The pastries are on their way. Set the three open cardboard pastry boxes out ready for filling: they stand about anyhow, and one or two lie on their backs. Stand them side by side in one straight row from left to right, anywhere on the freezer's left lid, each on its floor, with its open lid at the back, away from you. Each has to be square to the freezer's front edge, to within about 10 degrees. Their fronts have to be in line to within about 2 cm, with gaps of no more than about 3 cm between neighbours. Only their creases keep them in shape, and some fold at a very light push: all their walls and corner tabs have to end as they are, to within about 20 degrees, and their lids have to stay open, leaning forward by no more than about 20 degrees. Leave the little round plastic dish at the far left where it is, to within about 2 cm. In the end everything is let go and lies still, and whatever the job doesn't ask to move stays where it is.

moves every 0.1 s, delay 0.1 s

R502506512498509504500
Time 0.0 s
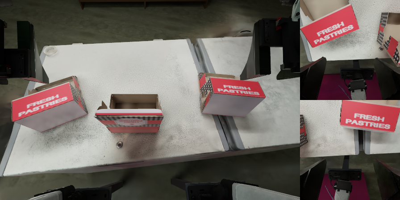C562 R568567303497589545600502503087 L430569300498589545600501504087

R504513524495518508500
R506520536493526511491
R507521542494530512491
R509519541496533511483
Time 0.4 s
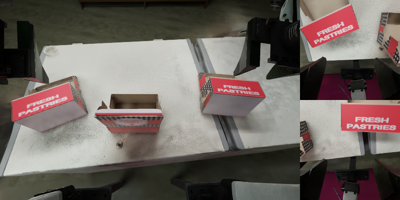C562 R568571308496592540599508492084 L430569300498589545600501504087

R511518540497535511488
R512520540496536510483
R513523540495537510489
R514527540495537509484
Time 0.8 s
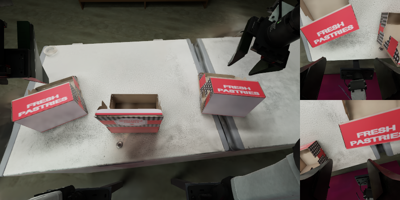C562 R570581322497595533589518458060 L430569300498589545600501504087

R515529539495537509490
R516531537495538508488
R517533537495538507493
R518536536494538507493
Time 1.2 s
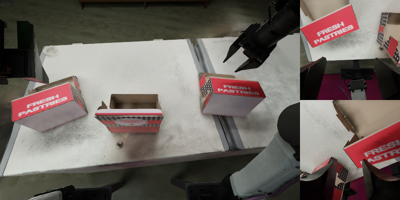C562 R572593333498597526568520429044 L430569300498589545600501504087

R519538536494538506500
R520541534494538506500
R520543531493538505500
R521545528493538505500
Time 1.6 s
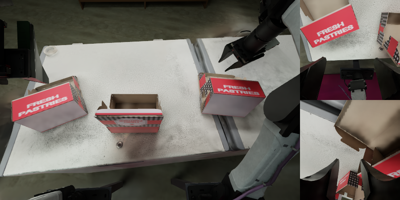C562 R576606344499598519538518409039 L430569300498589545600501504087

R522546527493538504500
R520542521494534503500
R519537517495530502500
R514522510496521500500
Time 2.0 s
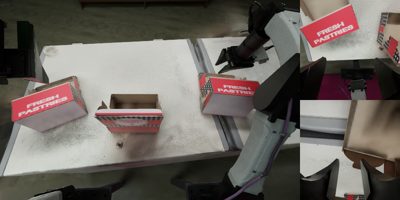C562 R580620351499599513509513401039 L430569300498589545600501504087

R511509505498514499500
R509502502499508499500
R507501499498505499500
R507501498498504499500
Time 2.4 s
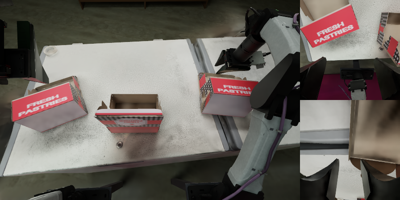C562 R582625355500599512494512401039 L430569300498589545600501504087

R507501497498504499500
R505503495497503499500
R503504494496502500500
R501504495497500500500
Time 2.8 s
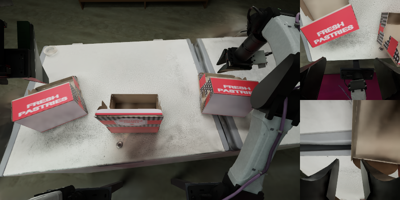C562 R583624355502599513491513401039 L430569300498589545600501504087

R499504495
R498502496
R498501496
R498501497
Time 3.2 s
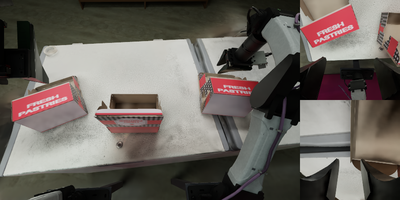C562 R584625355502599511491512401039 L430569300498589545600501504087

R499501498
R499501498
hold
hold
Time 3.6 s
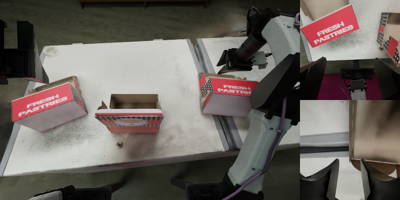C562 R584625354502599511491511401039 L430569300498589545600501504087

hold
hold
hold
R500498501
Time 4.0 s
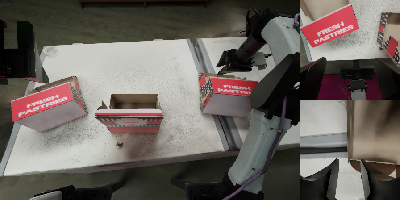C562 R583626354501600510491510401039 L430569300498589545600501504087

R500498502
R500498502
R501508503500500500500
R502516504499500500500
R502522505498500500500
R503527506
R503525506498501500500
R503520507
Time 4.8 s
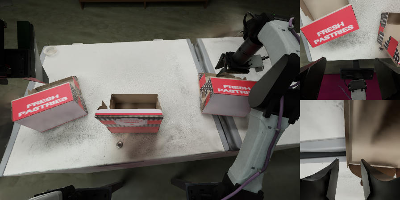C562 R583630354501600507491507401039 L430569300498589545600501504087

R503516507
R503515507
R503517506
R502519505
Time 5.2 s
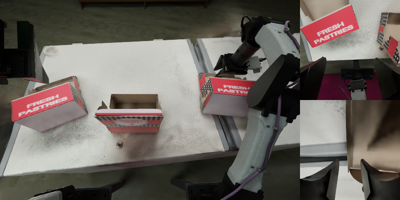C562 R584633355501600507491507401039 L430569300498589545600501504087

R502519505
R502516504
R502513504
R502510504
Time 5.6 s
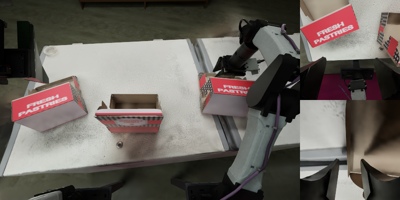C562 R584635355501600507491507401039 L430569300498589545600501504087

R502509504
R502509503
R502507503
R501505502
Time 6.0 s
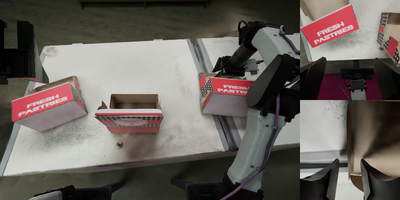C562 R584637355501600507491507401039 L430569300498589545600501504087

R501502501
hold
hold
hold
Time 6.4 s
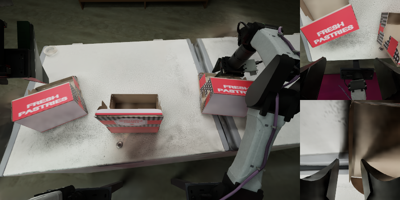C562 R584638356501600507491507401039 L430569300498589545600501504087

R500499500500500500461
R500499500500500500461
R500500500500500500482
hold
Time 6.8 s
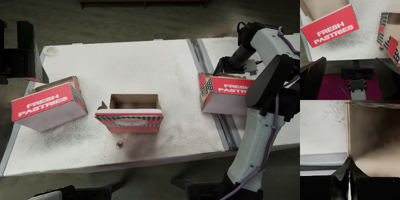C562 R584638356501600507491507401001 L430569300498589545600501504087

hold
hold
R500490503504500500499
R501480506509500499500
R500468506517500498499
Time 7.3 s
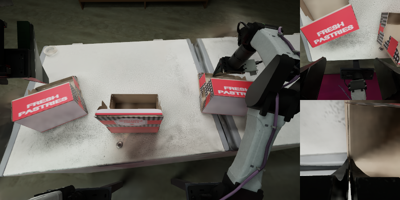C562 R584638356502600507491508401001 L430569300498589545600501504087

R499456508525499498499
R497445509530498497499
R497434518536497497499
R491430523539495497499
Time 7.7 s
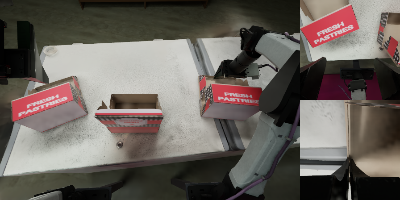C562 R584636351503599515490515402002 L430569300498589545600501504087

R485431524540493498499
R475434522539491498499
R466434521539489498499
R458433520539488499499
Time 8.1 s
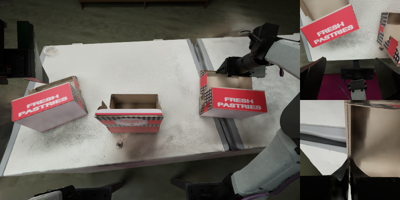C562 R581624350505590543492543410002 L430569300498589545600501504087

R464441522532490499499
R461439521533490500499
R458439518535491501499
R450437512537490502499
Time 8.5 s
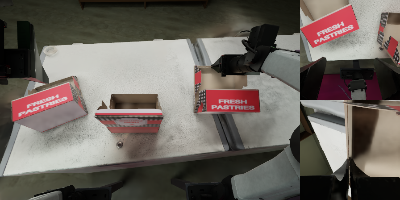C562 R571617352503579562499562421002 L430569300498589545600501504087

R459439514532491502499
R461435516534492502499
R462434514535494502499
R466441509531495502499
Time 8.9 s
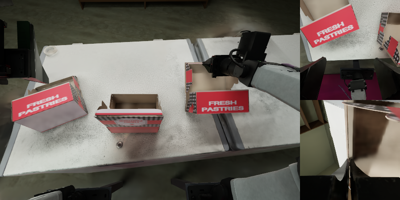C562 R560612352498565576503576435002 L430569300498589545600501504087

R462437509534495502499
R463434509537496502499
R472438507532498502499
R474436507533499502499
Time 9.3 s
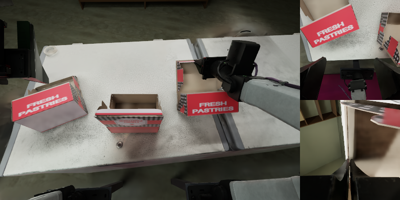C562 R549608352493551586504586449002 L430569300498589545600501504087

R478434507534500503499
R479437504533500502499
R480438502533499502499
R484438502532500502499
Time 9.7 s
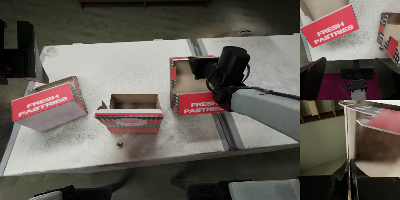C562 R543604353492536593503593464002 L430569300498589545600501504087

R486442501531500503499
R489448501525500502499
R490453500525499502499
R491458499526499502499
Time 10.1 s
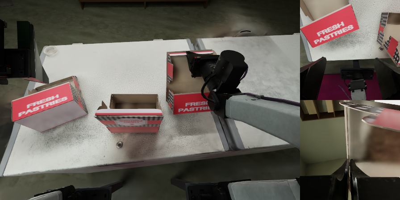C562 R540597353492520598502598480002 L430569300498589545600501504087

R491463498527499502499
R492463497527498502499
R492461496526498502499
R493459495526498502499
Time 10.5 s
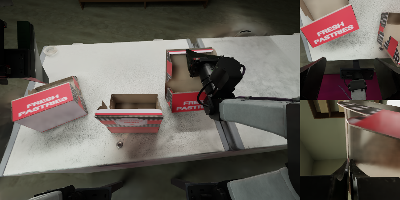C562 R539596354493508599501600492002 L430569300498589545600501504087

R493462495525498502499
R493466494523498502499
R493468493519498501499
R493468492516498501499
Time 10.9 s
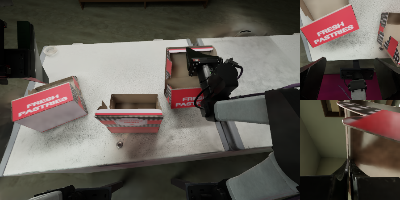C562 R539595355493496600499600504002 L430569300498589545600501504087

R493469492513498501499
R493471493512498500499
R493474493511498500499
R494476494510498500499
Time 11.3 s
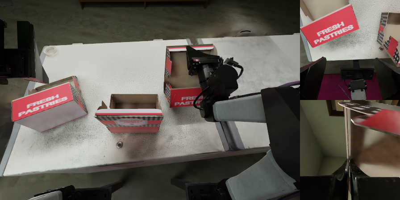C562 R539593355492490599499600510002 L430569300498589545600501504087

R497480495508499500499
R499485496506500500499
R499489497504500500499
R499493498
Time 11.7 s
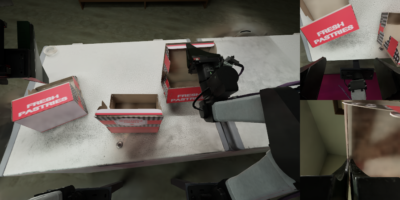C562 R538589354491483598498599516002 L430569300498589545600501504087

R500495499
R500495499
R501496500
R501496500
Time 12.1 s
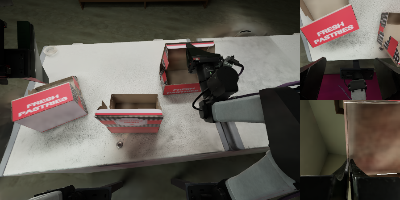C562 R537588354491483598498598517002 L430569300498589545600501504087

R501496500
R500496500
R500497500
hold
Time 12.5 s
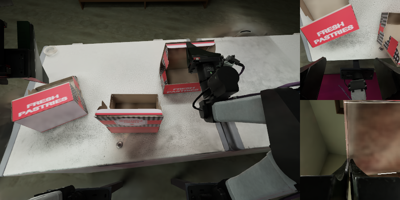C562 R537587353491482598498598518002 L430569300498589545600501504087

hold
hold
hold
R500501501499500500540 L508508510497510502500
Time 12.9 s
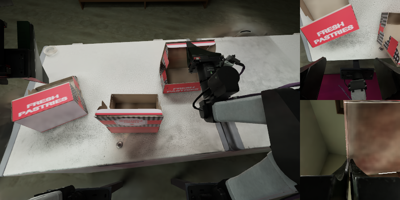C562 R537587353491482598498598518002 L430569300498589545600501504087

R500501501499500500540 L517517519494520505500
R500501501499500500540 L526525528491529507487
R500502501499500500527 L529528531491533509487
R500503501499500500521 L529527531493534510480
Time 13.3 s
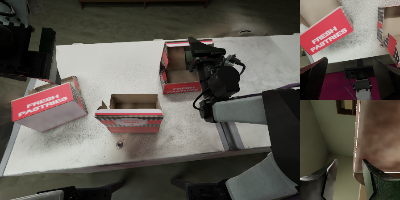C562 R537586353491481598498598519051 L436575305504593538599503484078

R500503501499500500508 L530524530495534510487
R500503501 L532524528496535510481
R500503501 L534525527496535510488
R501505490 L536526525496535510484
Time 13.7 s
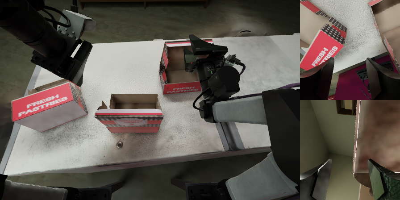C562 R537586353491481598498598519066 L446583312508596527589505454058

R502507480 L537527523496536509491
R515497472 L539529520496536509490
R527480471 L540529517496536509495
R537465469503499500500 L542530514496536509500
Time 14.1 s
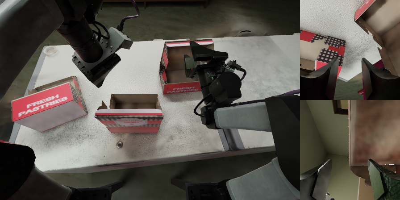C562 R539588348492484598499599516066 L462595318509598515563506422040

R543467468 L543531512495536508500
R537480463497495501500 L544533508495536508500
R529491461493493501500 L544534505495536508500
R520502463491492501500 L539530502496532507500
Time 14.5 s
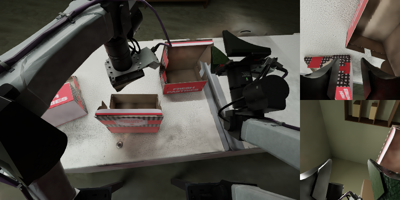C562 R556570337498474596501596526066 L477606320506600506530504405039

R513506466490491502500 L533526501496529507500
R503515480490491503500 L518515503498519505500
R497521492490492503500 L507506504500511503500
R493524500490493503500 L500501504500505502500
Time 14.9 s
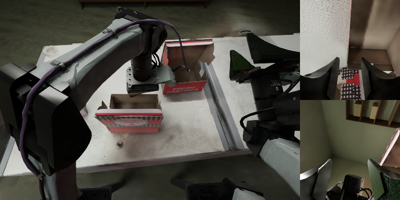C562 R563564327497473596502596527066 L487614319503600501506501400039

R495522501492495503500 L499499503500503502500
R497518500493496503500 L498499503500502502500
R497516500495496503500 L498500502500502502500
R498513500496497502500 L498501500499502502500
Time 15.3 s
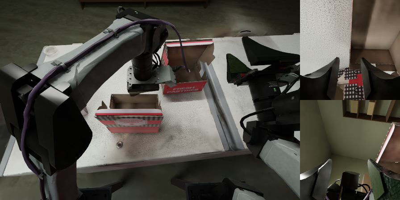C562 R561568327493478597500598522066 L488614320503600502502502400039

R500508500497498501500 L498502499
R501505501 L498502498
R501503501 L498501497
R501501501 L498500496
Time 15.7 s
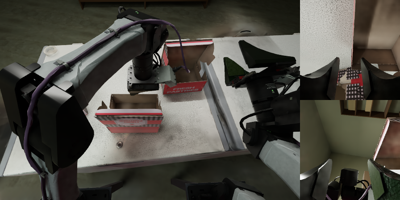C562 R561570326491481598498598519066 L488614321502600502501502400039

L498500496
L499500497
L499500498
hold
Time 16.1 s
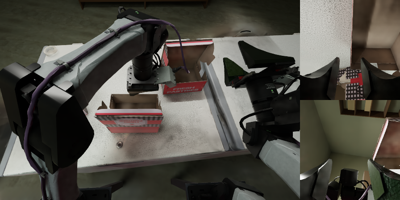C562 R561570327491482598498598518066 L488614320501600501501501400039

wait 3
L500510500
L500518500
L500524500
L501525502500500500500
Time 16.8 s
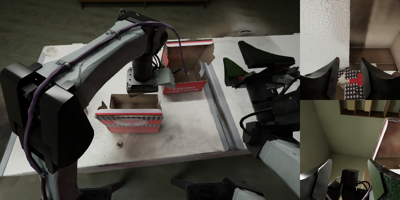C562 R561571327491482598498598518066 L487617319500600499501499400039

L503519505
L504517506
L503517504
L502518503
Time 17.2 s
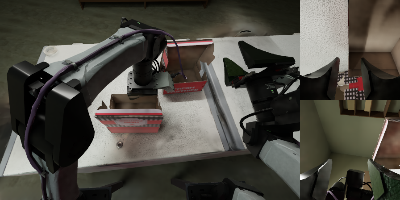C562 R561571327491482598498598518066 L487621319500600499501499400039

L502518503
L502518503
L503517503
L502514503
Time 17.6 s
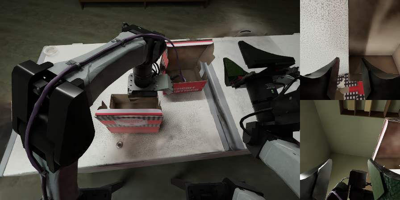C562 R561571327491482598498598518066 L487624319500600499501499400039

L502511503
L502509502
L501508502
L501508501
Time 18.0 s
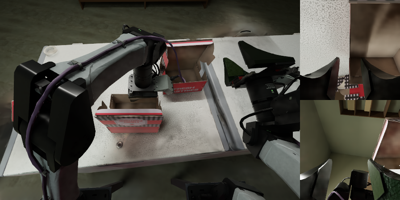C562 R561571327491482598498598518066 L487625320500600500501500400039

L501508501
L501507501
L501504502
L501502501
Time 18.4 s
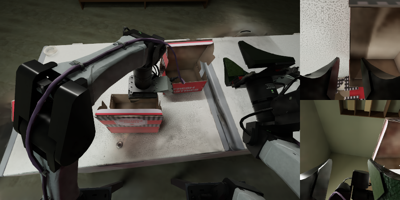C562 R561571327491482598498598518066 L487626320500600500501500400039

hold
hold
hold
hold
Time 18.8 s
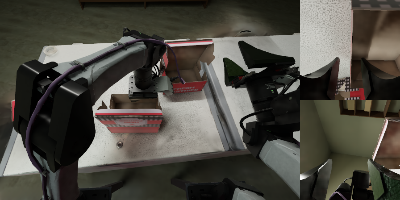C562 R561571327491482598498598518066 L487627320501600501501501400039

L500500499500501500461
L500500499500501500461
L500499500500501500482
hold
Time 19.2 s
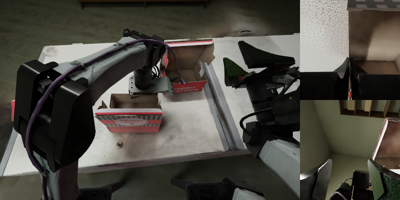C562 R561571327491482598498598518066 L487627320500600500500500400002

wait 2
L500493500
L500488500
L497483500500495500498
L494478500500490500498
L488478500500480500498
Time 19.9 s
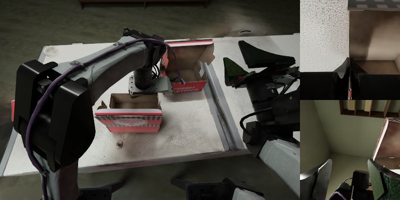C562 R561570327491482598498598518066 L487626320500600500500500400002

L482481497500471500498
L473486494499460500498
L468487493499452500498
L467487489500447500498
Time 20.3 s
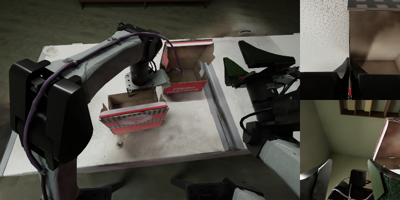C562 R561570327491482598498598518066 L484624321500600501524501403002

L469487485500446500498
L473485481501445500498
L476481484503445499498
L479479485505444499498
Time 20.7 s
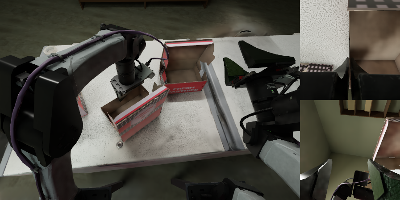C562 R561570327491482598498598518066 L473626316498600496567499425002

L482480487506444499498
L487483488506444499498
L490484489506444500498
L494485491506444500498
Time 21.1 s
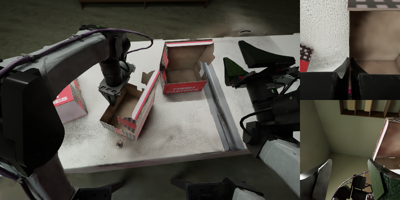C562 R561570327491482598498598518066 L467624311497600495592501461002

L496485492506444500498
L500485494507444500498
L502485496507443500498
L506486500507443500498
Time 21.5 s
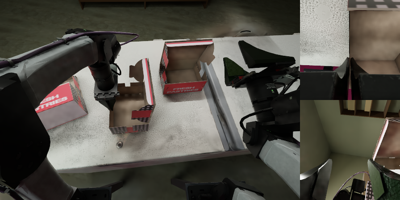C562 R561570327491482598498598518066 L465624306497600494599504516002

L509486503507442500498
L513487506506442500498
L515487508506442500498
L519486513506442500498
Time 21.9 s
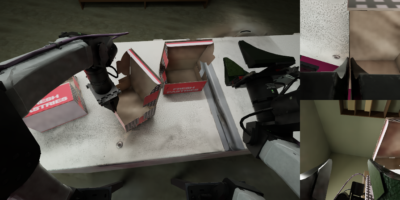C562 R561570327491482598498598518066 L468624304497600494578507562002

L521486515506442500498
L524486519506445500498
L526485521506447499498
L525485526506453499498
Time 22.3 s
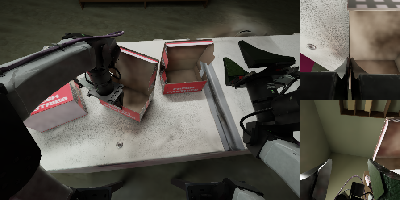C562 R561570327491482598498598518066 L472624306496600493543508590002

L523485532506458499498
L521487535505466498498
L517492531502473499498
L513494526500481499498
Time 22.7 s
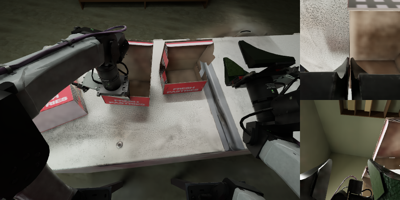C562 R561570327491482598498598518066 L480622313498600498506502600002

L511492523499488499498
L511491518499492499498
L511492515499494499498
L511493510498495499498
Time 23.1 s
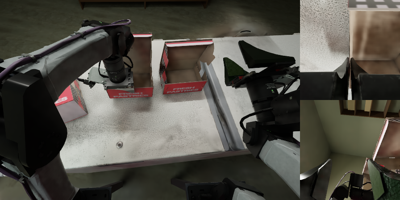C562 R561570327491482598498598518066 L483622322498600499494501600002

L511494508498496500498
L511496506498496500498
L510498504498496499498
L509501502498496499498
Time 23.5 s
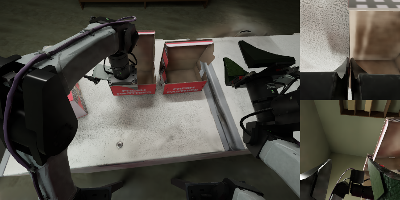C562 R561570327491482598498598518066 L487623326498600499493501600002

L507503501499496499498
L507504502499496499498
L506505502500496499498
L505504502500496499498
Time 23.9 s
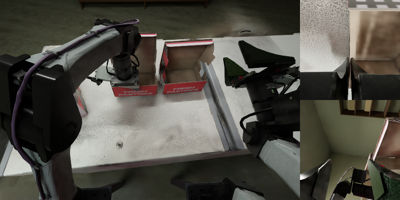C562 R561570327491482598498598518066 L488625326498600497493503600002

L504503503501497499498
L504502502500497499498
L503502501500497499498
L503501501500497499498
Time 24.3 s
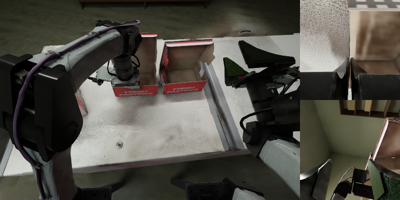C562 R561570327491482598498598518066 L488626327498600498493502600002

L503501501500497499498
L503501501500497499498
L502501500
hold
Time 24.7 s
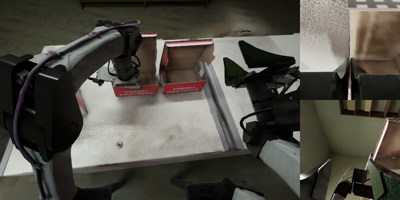C562 R561570327491482598498598518066 L489626327498600498491502600002

hold
hold
hold
hold
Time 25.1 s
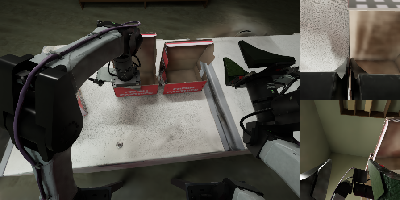C562 R561570327491482598498598518066 L489626327498600498490502599002

L503500500
L506501500499499500498
L507501500
L505500501
L504498501
L503498502
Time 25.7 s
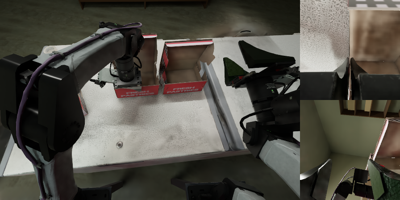C562 R561570327491482598498598518066 L490627327498600497489502599002

L503498502
L502498502
L502498501
L500498499
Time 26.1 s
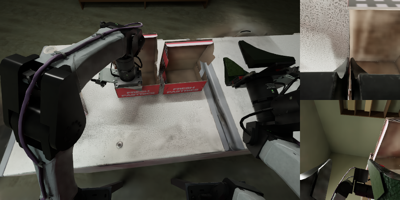C562 R561570327491482598498598518066 L491627327498600498489502599002

L500498499
L499498499
L499497499
L499498499
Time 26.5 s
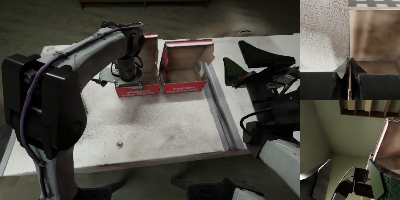C562 R561570327491482598498598518066 L491627327498600497489502599002

L499498499
hold
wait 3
L499498500500500500536
L499498500500500500536
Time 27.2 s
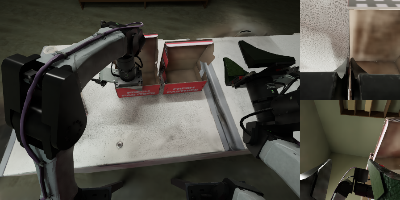C562 R561570327491482598498598518066 L491627327498600497489503599006

L500499500501500500526
hold
L500498501
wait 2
L501484498501502498500
L501470495501505497500
L488453490503512496500
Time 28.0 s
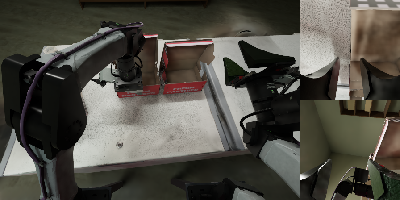C562 R561570327491482598498598518066 L491627327498600496489503599037

L475438486506518495500
L456439487507524496500
L438447494508527497500
L429465500506529500500
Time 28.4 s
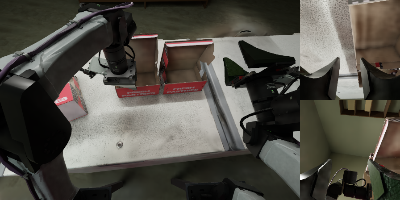C562 R561570327491482598498598518066 L483612325501600503504497600037

L429477504506532502500
L431483507506533503500
L431485510506534503500
L429489511505533504500
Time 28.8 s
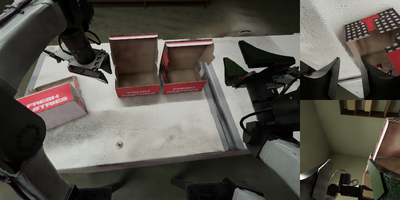C562 R561570327491482598498598518066 L459605328500600508528492596037

L428497511503532505500
L428508506499532506500
L428513502498531506500
L428513496498530506500
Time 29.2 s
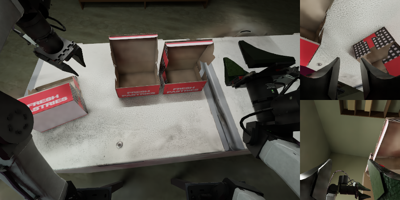C562 R561570327491482598498598518066 L436601332498599514551489585037

L428512492498529506500
L428513489498529506500
L427516487498528506500
L428521483497527506500
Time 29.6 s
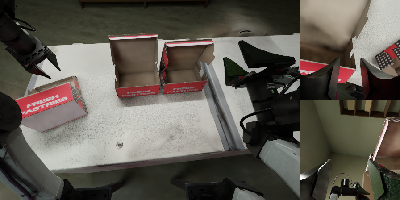C562 R561570327491482598498598518066 L416603331495599515568492573037

L429524482496527505500
L433531483496525504500
L437537485496524504500
L454538490496519502500
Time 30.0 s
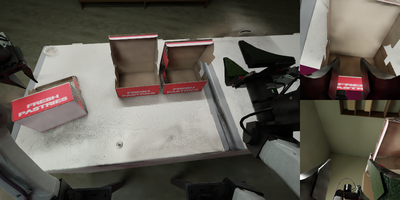C562 R561570327491482598498598518066 L392609322495599510583499555037

L469538494496515501500
L482531499497510500500
L488524500498506500500
L491517502499504500500
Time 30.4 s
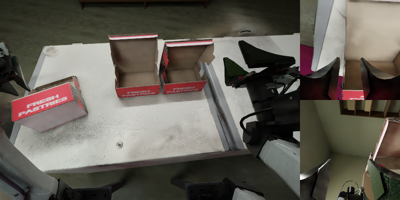C562 R561570327491482598498598518066 L384615319496600508589500545037

L492515502
L493515502
L493515502
L494513501
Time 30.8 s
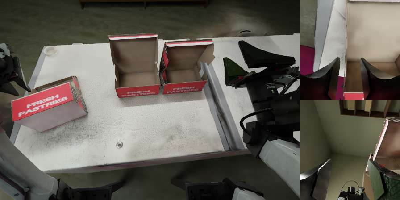C562 R561570327491482598498598518066 L384616320496600508590501543037

L495510500
L496504499
L498501499
hold
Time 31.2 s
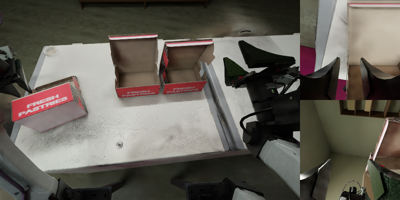C562 R561570327491482598498598518066 L382620320496600507591501542037

hold
hold
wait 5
L500508500
L499516500
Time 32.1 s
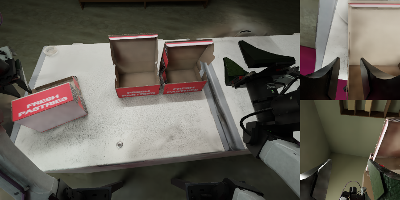C562 R561570327491482598498598518066 L382620320496600507591501542037

L499519501
L497515504502500502500
L495509506504500503500
L495507506504500503500
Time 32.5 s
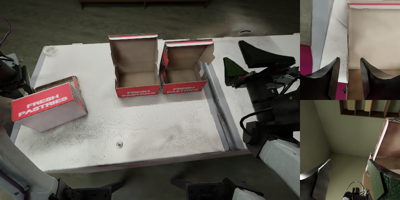C562 R561570327491482598498598518066 L383626319498600504591500542037

L495504506504500502500
L495501506504500502500
L496501505503500502500
L497503503
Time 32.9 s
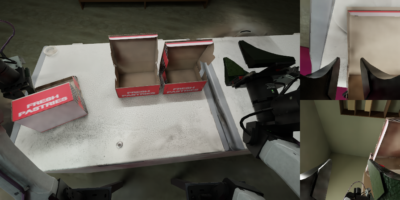C562 R561570327491482598498598518066 L383630320497600506591500542037

L497503503
L497501503
L497499503
L498499502
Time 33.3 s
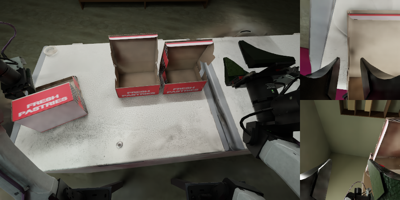C562 R561570327491482598498598518066 L382632320496600507591501542037

L498499501
hold
hold
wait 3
L500499500500500501463
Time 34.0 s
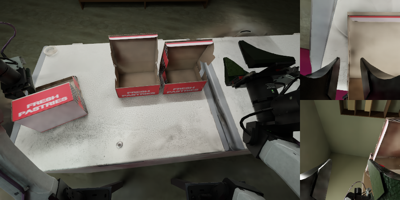C562 R561570327491482598498598518066 L382632320496600507591501542037

L500499500500500500463
L500498500500500500482
L500498501
L500498501
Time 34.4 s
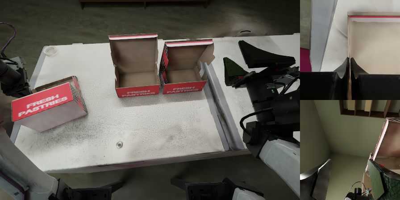C562 R561570327491482598498598518066 L382632320496600507591501542002

L500498501
L501492499
L502485499
L500478506505501502498
L497470513509502504498
L497461520517503508498
L497449528524505511498
L502442532529506513498
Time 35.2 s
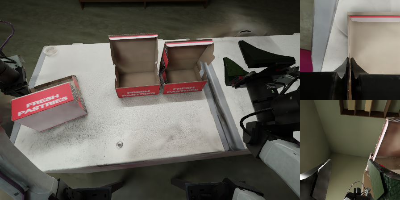C562 R561570327491482598498598518066 L382631321495600508591501542002

L506442535532507513498
L511449536532507511498
L516454539532508510498
L519455540533509510498
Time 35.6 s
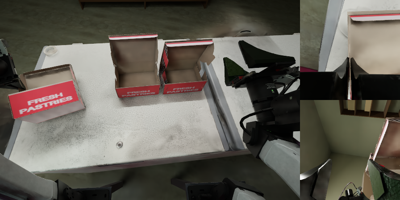C562 R561570327491482598498598518066 L381616325484593532592503539002

L520452540534509511498
L520449539535509511498
L519445540537509511498
L519445538538509510498
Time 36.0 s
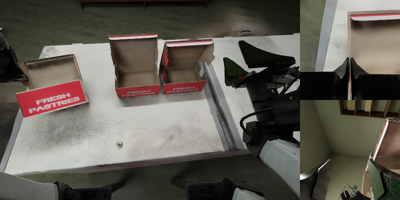C562 R561570327491482598498598518066 L387608332479580556595502533002

L521446536538508510498
L522445534539508509498
L524443533540509509498
L524442530541509509498
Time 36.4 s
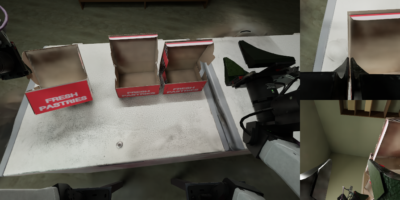C562 R561570327491482598498598518066 L392602336477565573596503528002

L524441528541509509498
L525441526541509508498
L526440524541509508498
L526443520539508507498
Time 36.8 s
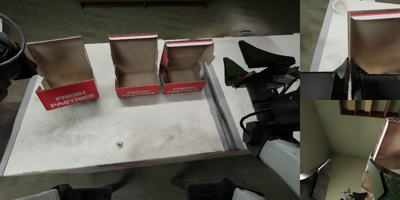C562 R561570327491482598498598518066 L398598340478543588597502523002

L527445517537508507498
L527450515534508506498
L527453513532507505498
L525458512529507504498
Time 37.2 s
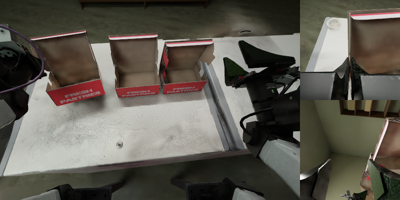C562 R561570327491482598498598518066 L404595343481519596598501519002

L524464511526507504498
L521473511522506503498
L520482510519505502498
L519488509515505501498
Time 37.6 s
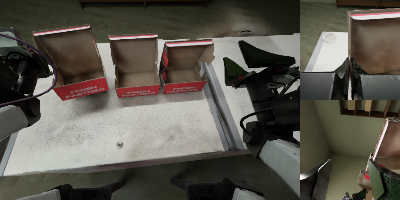C562 R561570327491482598498598518066 L409592345484504599599502516002

L517489508514504500498
L515490507512503500498
L514493507511502500498
L512495506509502500498
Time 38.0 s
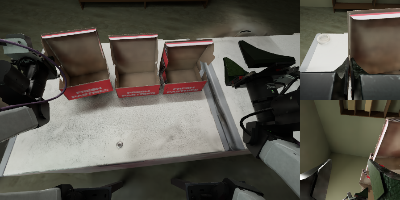C562 R561570327491482598498598518066 L412596347488500599599501512002

L510496505509502500498
L507492504509501500498
L507491503509501500498
L507490503508501500498
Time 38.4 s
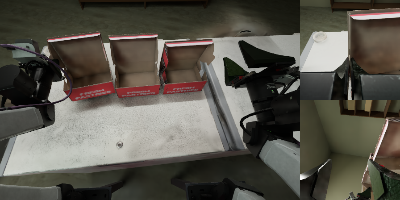C562 R561570327491482598498598518066 L414600348489500599599501511002

L507492502508501499498
L507495502506501499498
L507498501505501499498
L507500501504501499498
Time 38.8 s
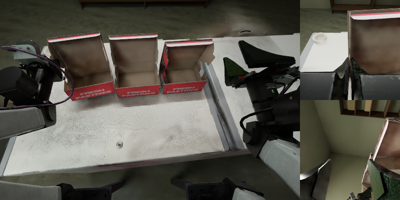C562 R561570327491482598498598518066 L414600348489498599599501511002

L507500501504501499498
L507499501503501499498
L507499501503501499498
L507498501503501500498
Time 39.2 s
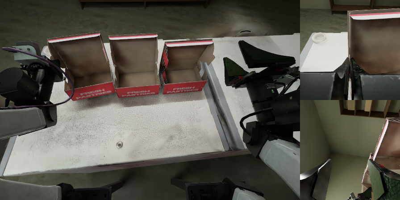C562 R561570327491482598498598518066 L414601348489498599599500511002

L507498501503501500498
L507498501503501500498
L505498501
L503498500
L501497500
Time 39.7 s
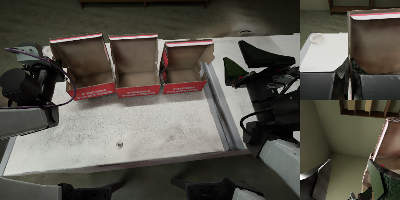C562 R561570327491482598498598518066 L415601348490497599599500510002

L500497500
L500497500
L499497500
L499498500
L500497501
L500497500
L500497500
L499498500
L499498500
L500498500
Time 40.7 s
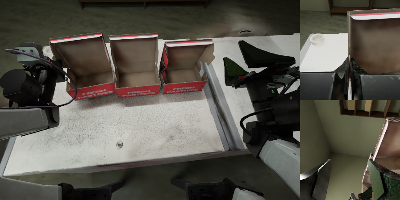C562 R561570327491482598498598518066 L416601348490496599599500510002

hold
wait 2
L500498500502504500498
L500496499503508500498
L500498499504512500498
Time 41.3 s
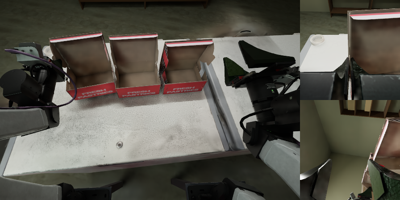C562 R561570327491482598498598518066 L416600348491495599600500509002

L501501498505515499498
L503503499504513500498
L506502500503510500498
L508499500502507501498
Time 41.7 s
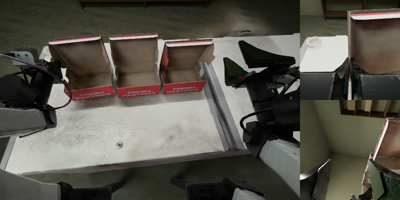C562 R561570327491482598498598518066 L414601348498491600600499502002

L505499500501505500498
L504500500500504500498
L503502500500504500498
L503502500500504500498
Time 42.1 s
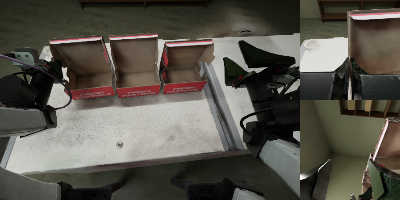C562 R561570327491482598498598518066 L415601348500489599600499500002

L503503500499504500498
L502502500
L500501499
L498500500
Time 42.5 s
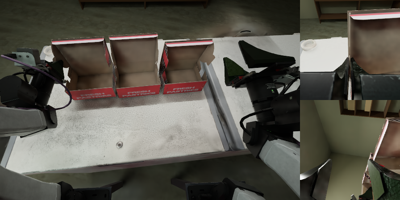C562 R561570327491482598498598518066 L417601348504489599600499496002

hold
hold
hold
hold
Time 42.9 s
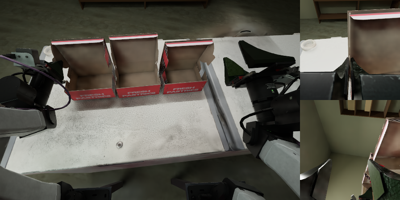C562 R561570327491482598498598518066 L416601348504490599600499496002

L499500501500499500536
L499500501500499500536
L499500501500499500526
hold
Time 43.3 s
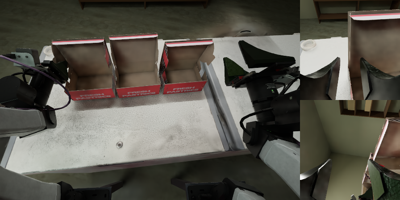C562 R561570327491482598498598518066 L416601348504490599600499496036

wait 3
L500499491499500500500
L499497481498500500500
L499492465495500500500
L499486452493500501500
L498474448490502502500
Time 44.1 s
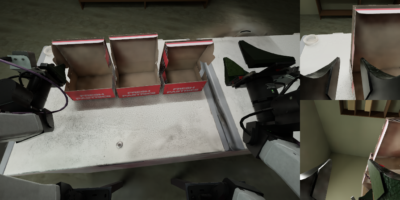C562 R561570327491482598498598518066 L415602344502493600600498498037

L497473449486503502500
L493479456482504500500
L490486464479505499500
L490493477480505498500
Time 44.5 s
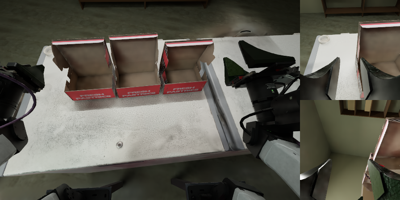C562 R561570327491482598498598518066 L410586329499496600600501501037

L494499483482505497500
L503508487487506497500
L507509490491506498500
L509506493495505500500
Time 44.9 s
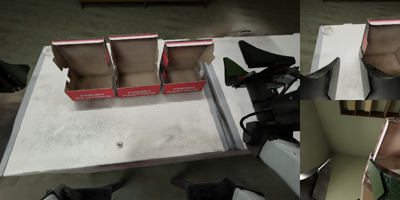C562 R561570327491482598498598518066 L404583324500513599600498500037

L508499495499504502500
L506494497501504503500
L505491498502503503500
L504491498502503503500
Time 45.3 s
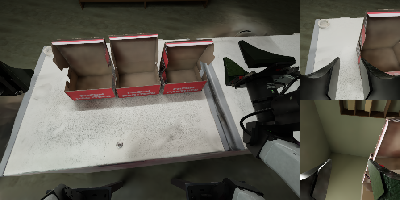C562 R561570327491482598498598518066 L406586323502517598600496498037

L503491498502502503500
L501494499
L500498500
hold
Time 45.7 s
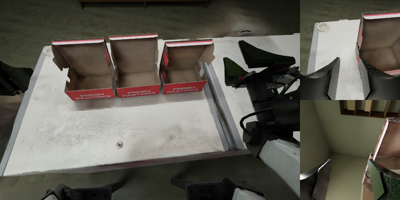C562 R561570327491482598498598518066 L407583323504515599600499496037

hold
hold
hold
hold
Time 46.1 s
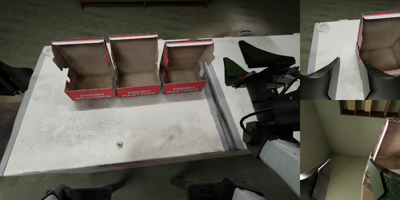C562 R561570327491482598498598518066 L407583323505515599600499496037

hold
hold
hold
hold
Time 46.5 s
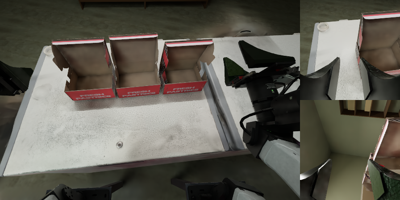C562 R561570327491482598498598518066 L407583323505515599600499496037

hold
hold
hold
hold
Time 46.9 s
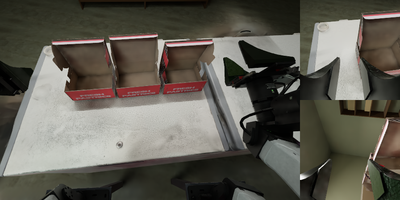C562 R561570327491482598498598518066 L407583323505515599600499496037

done
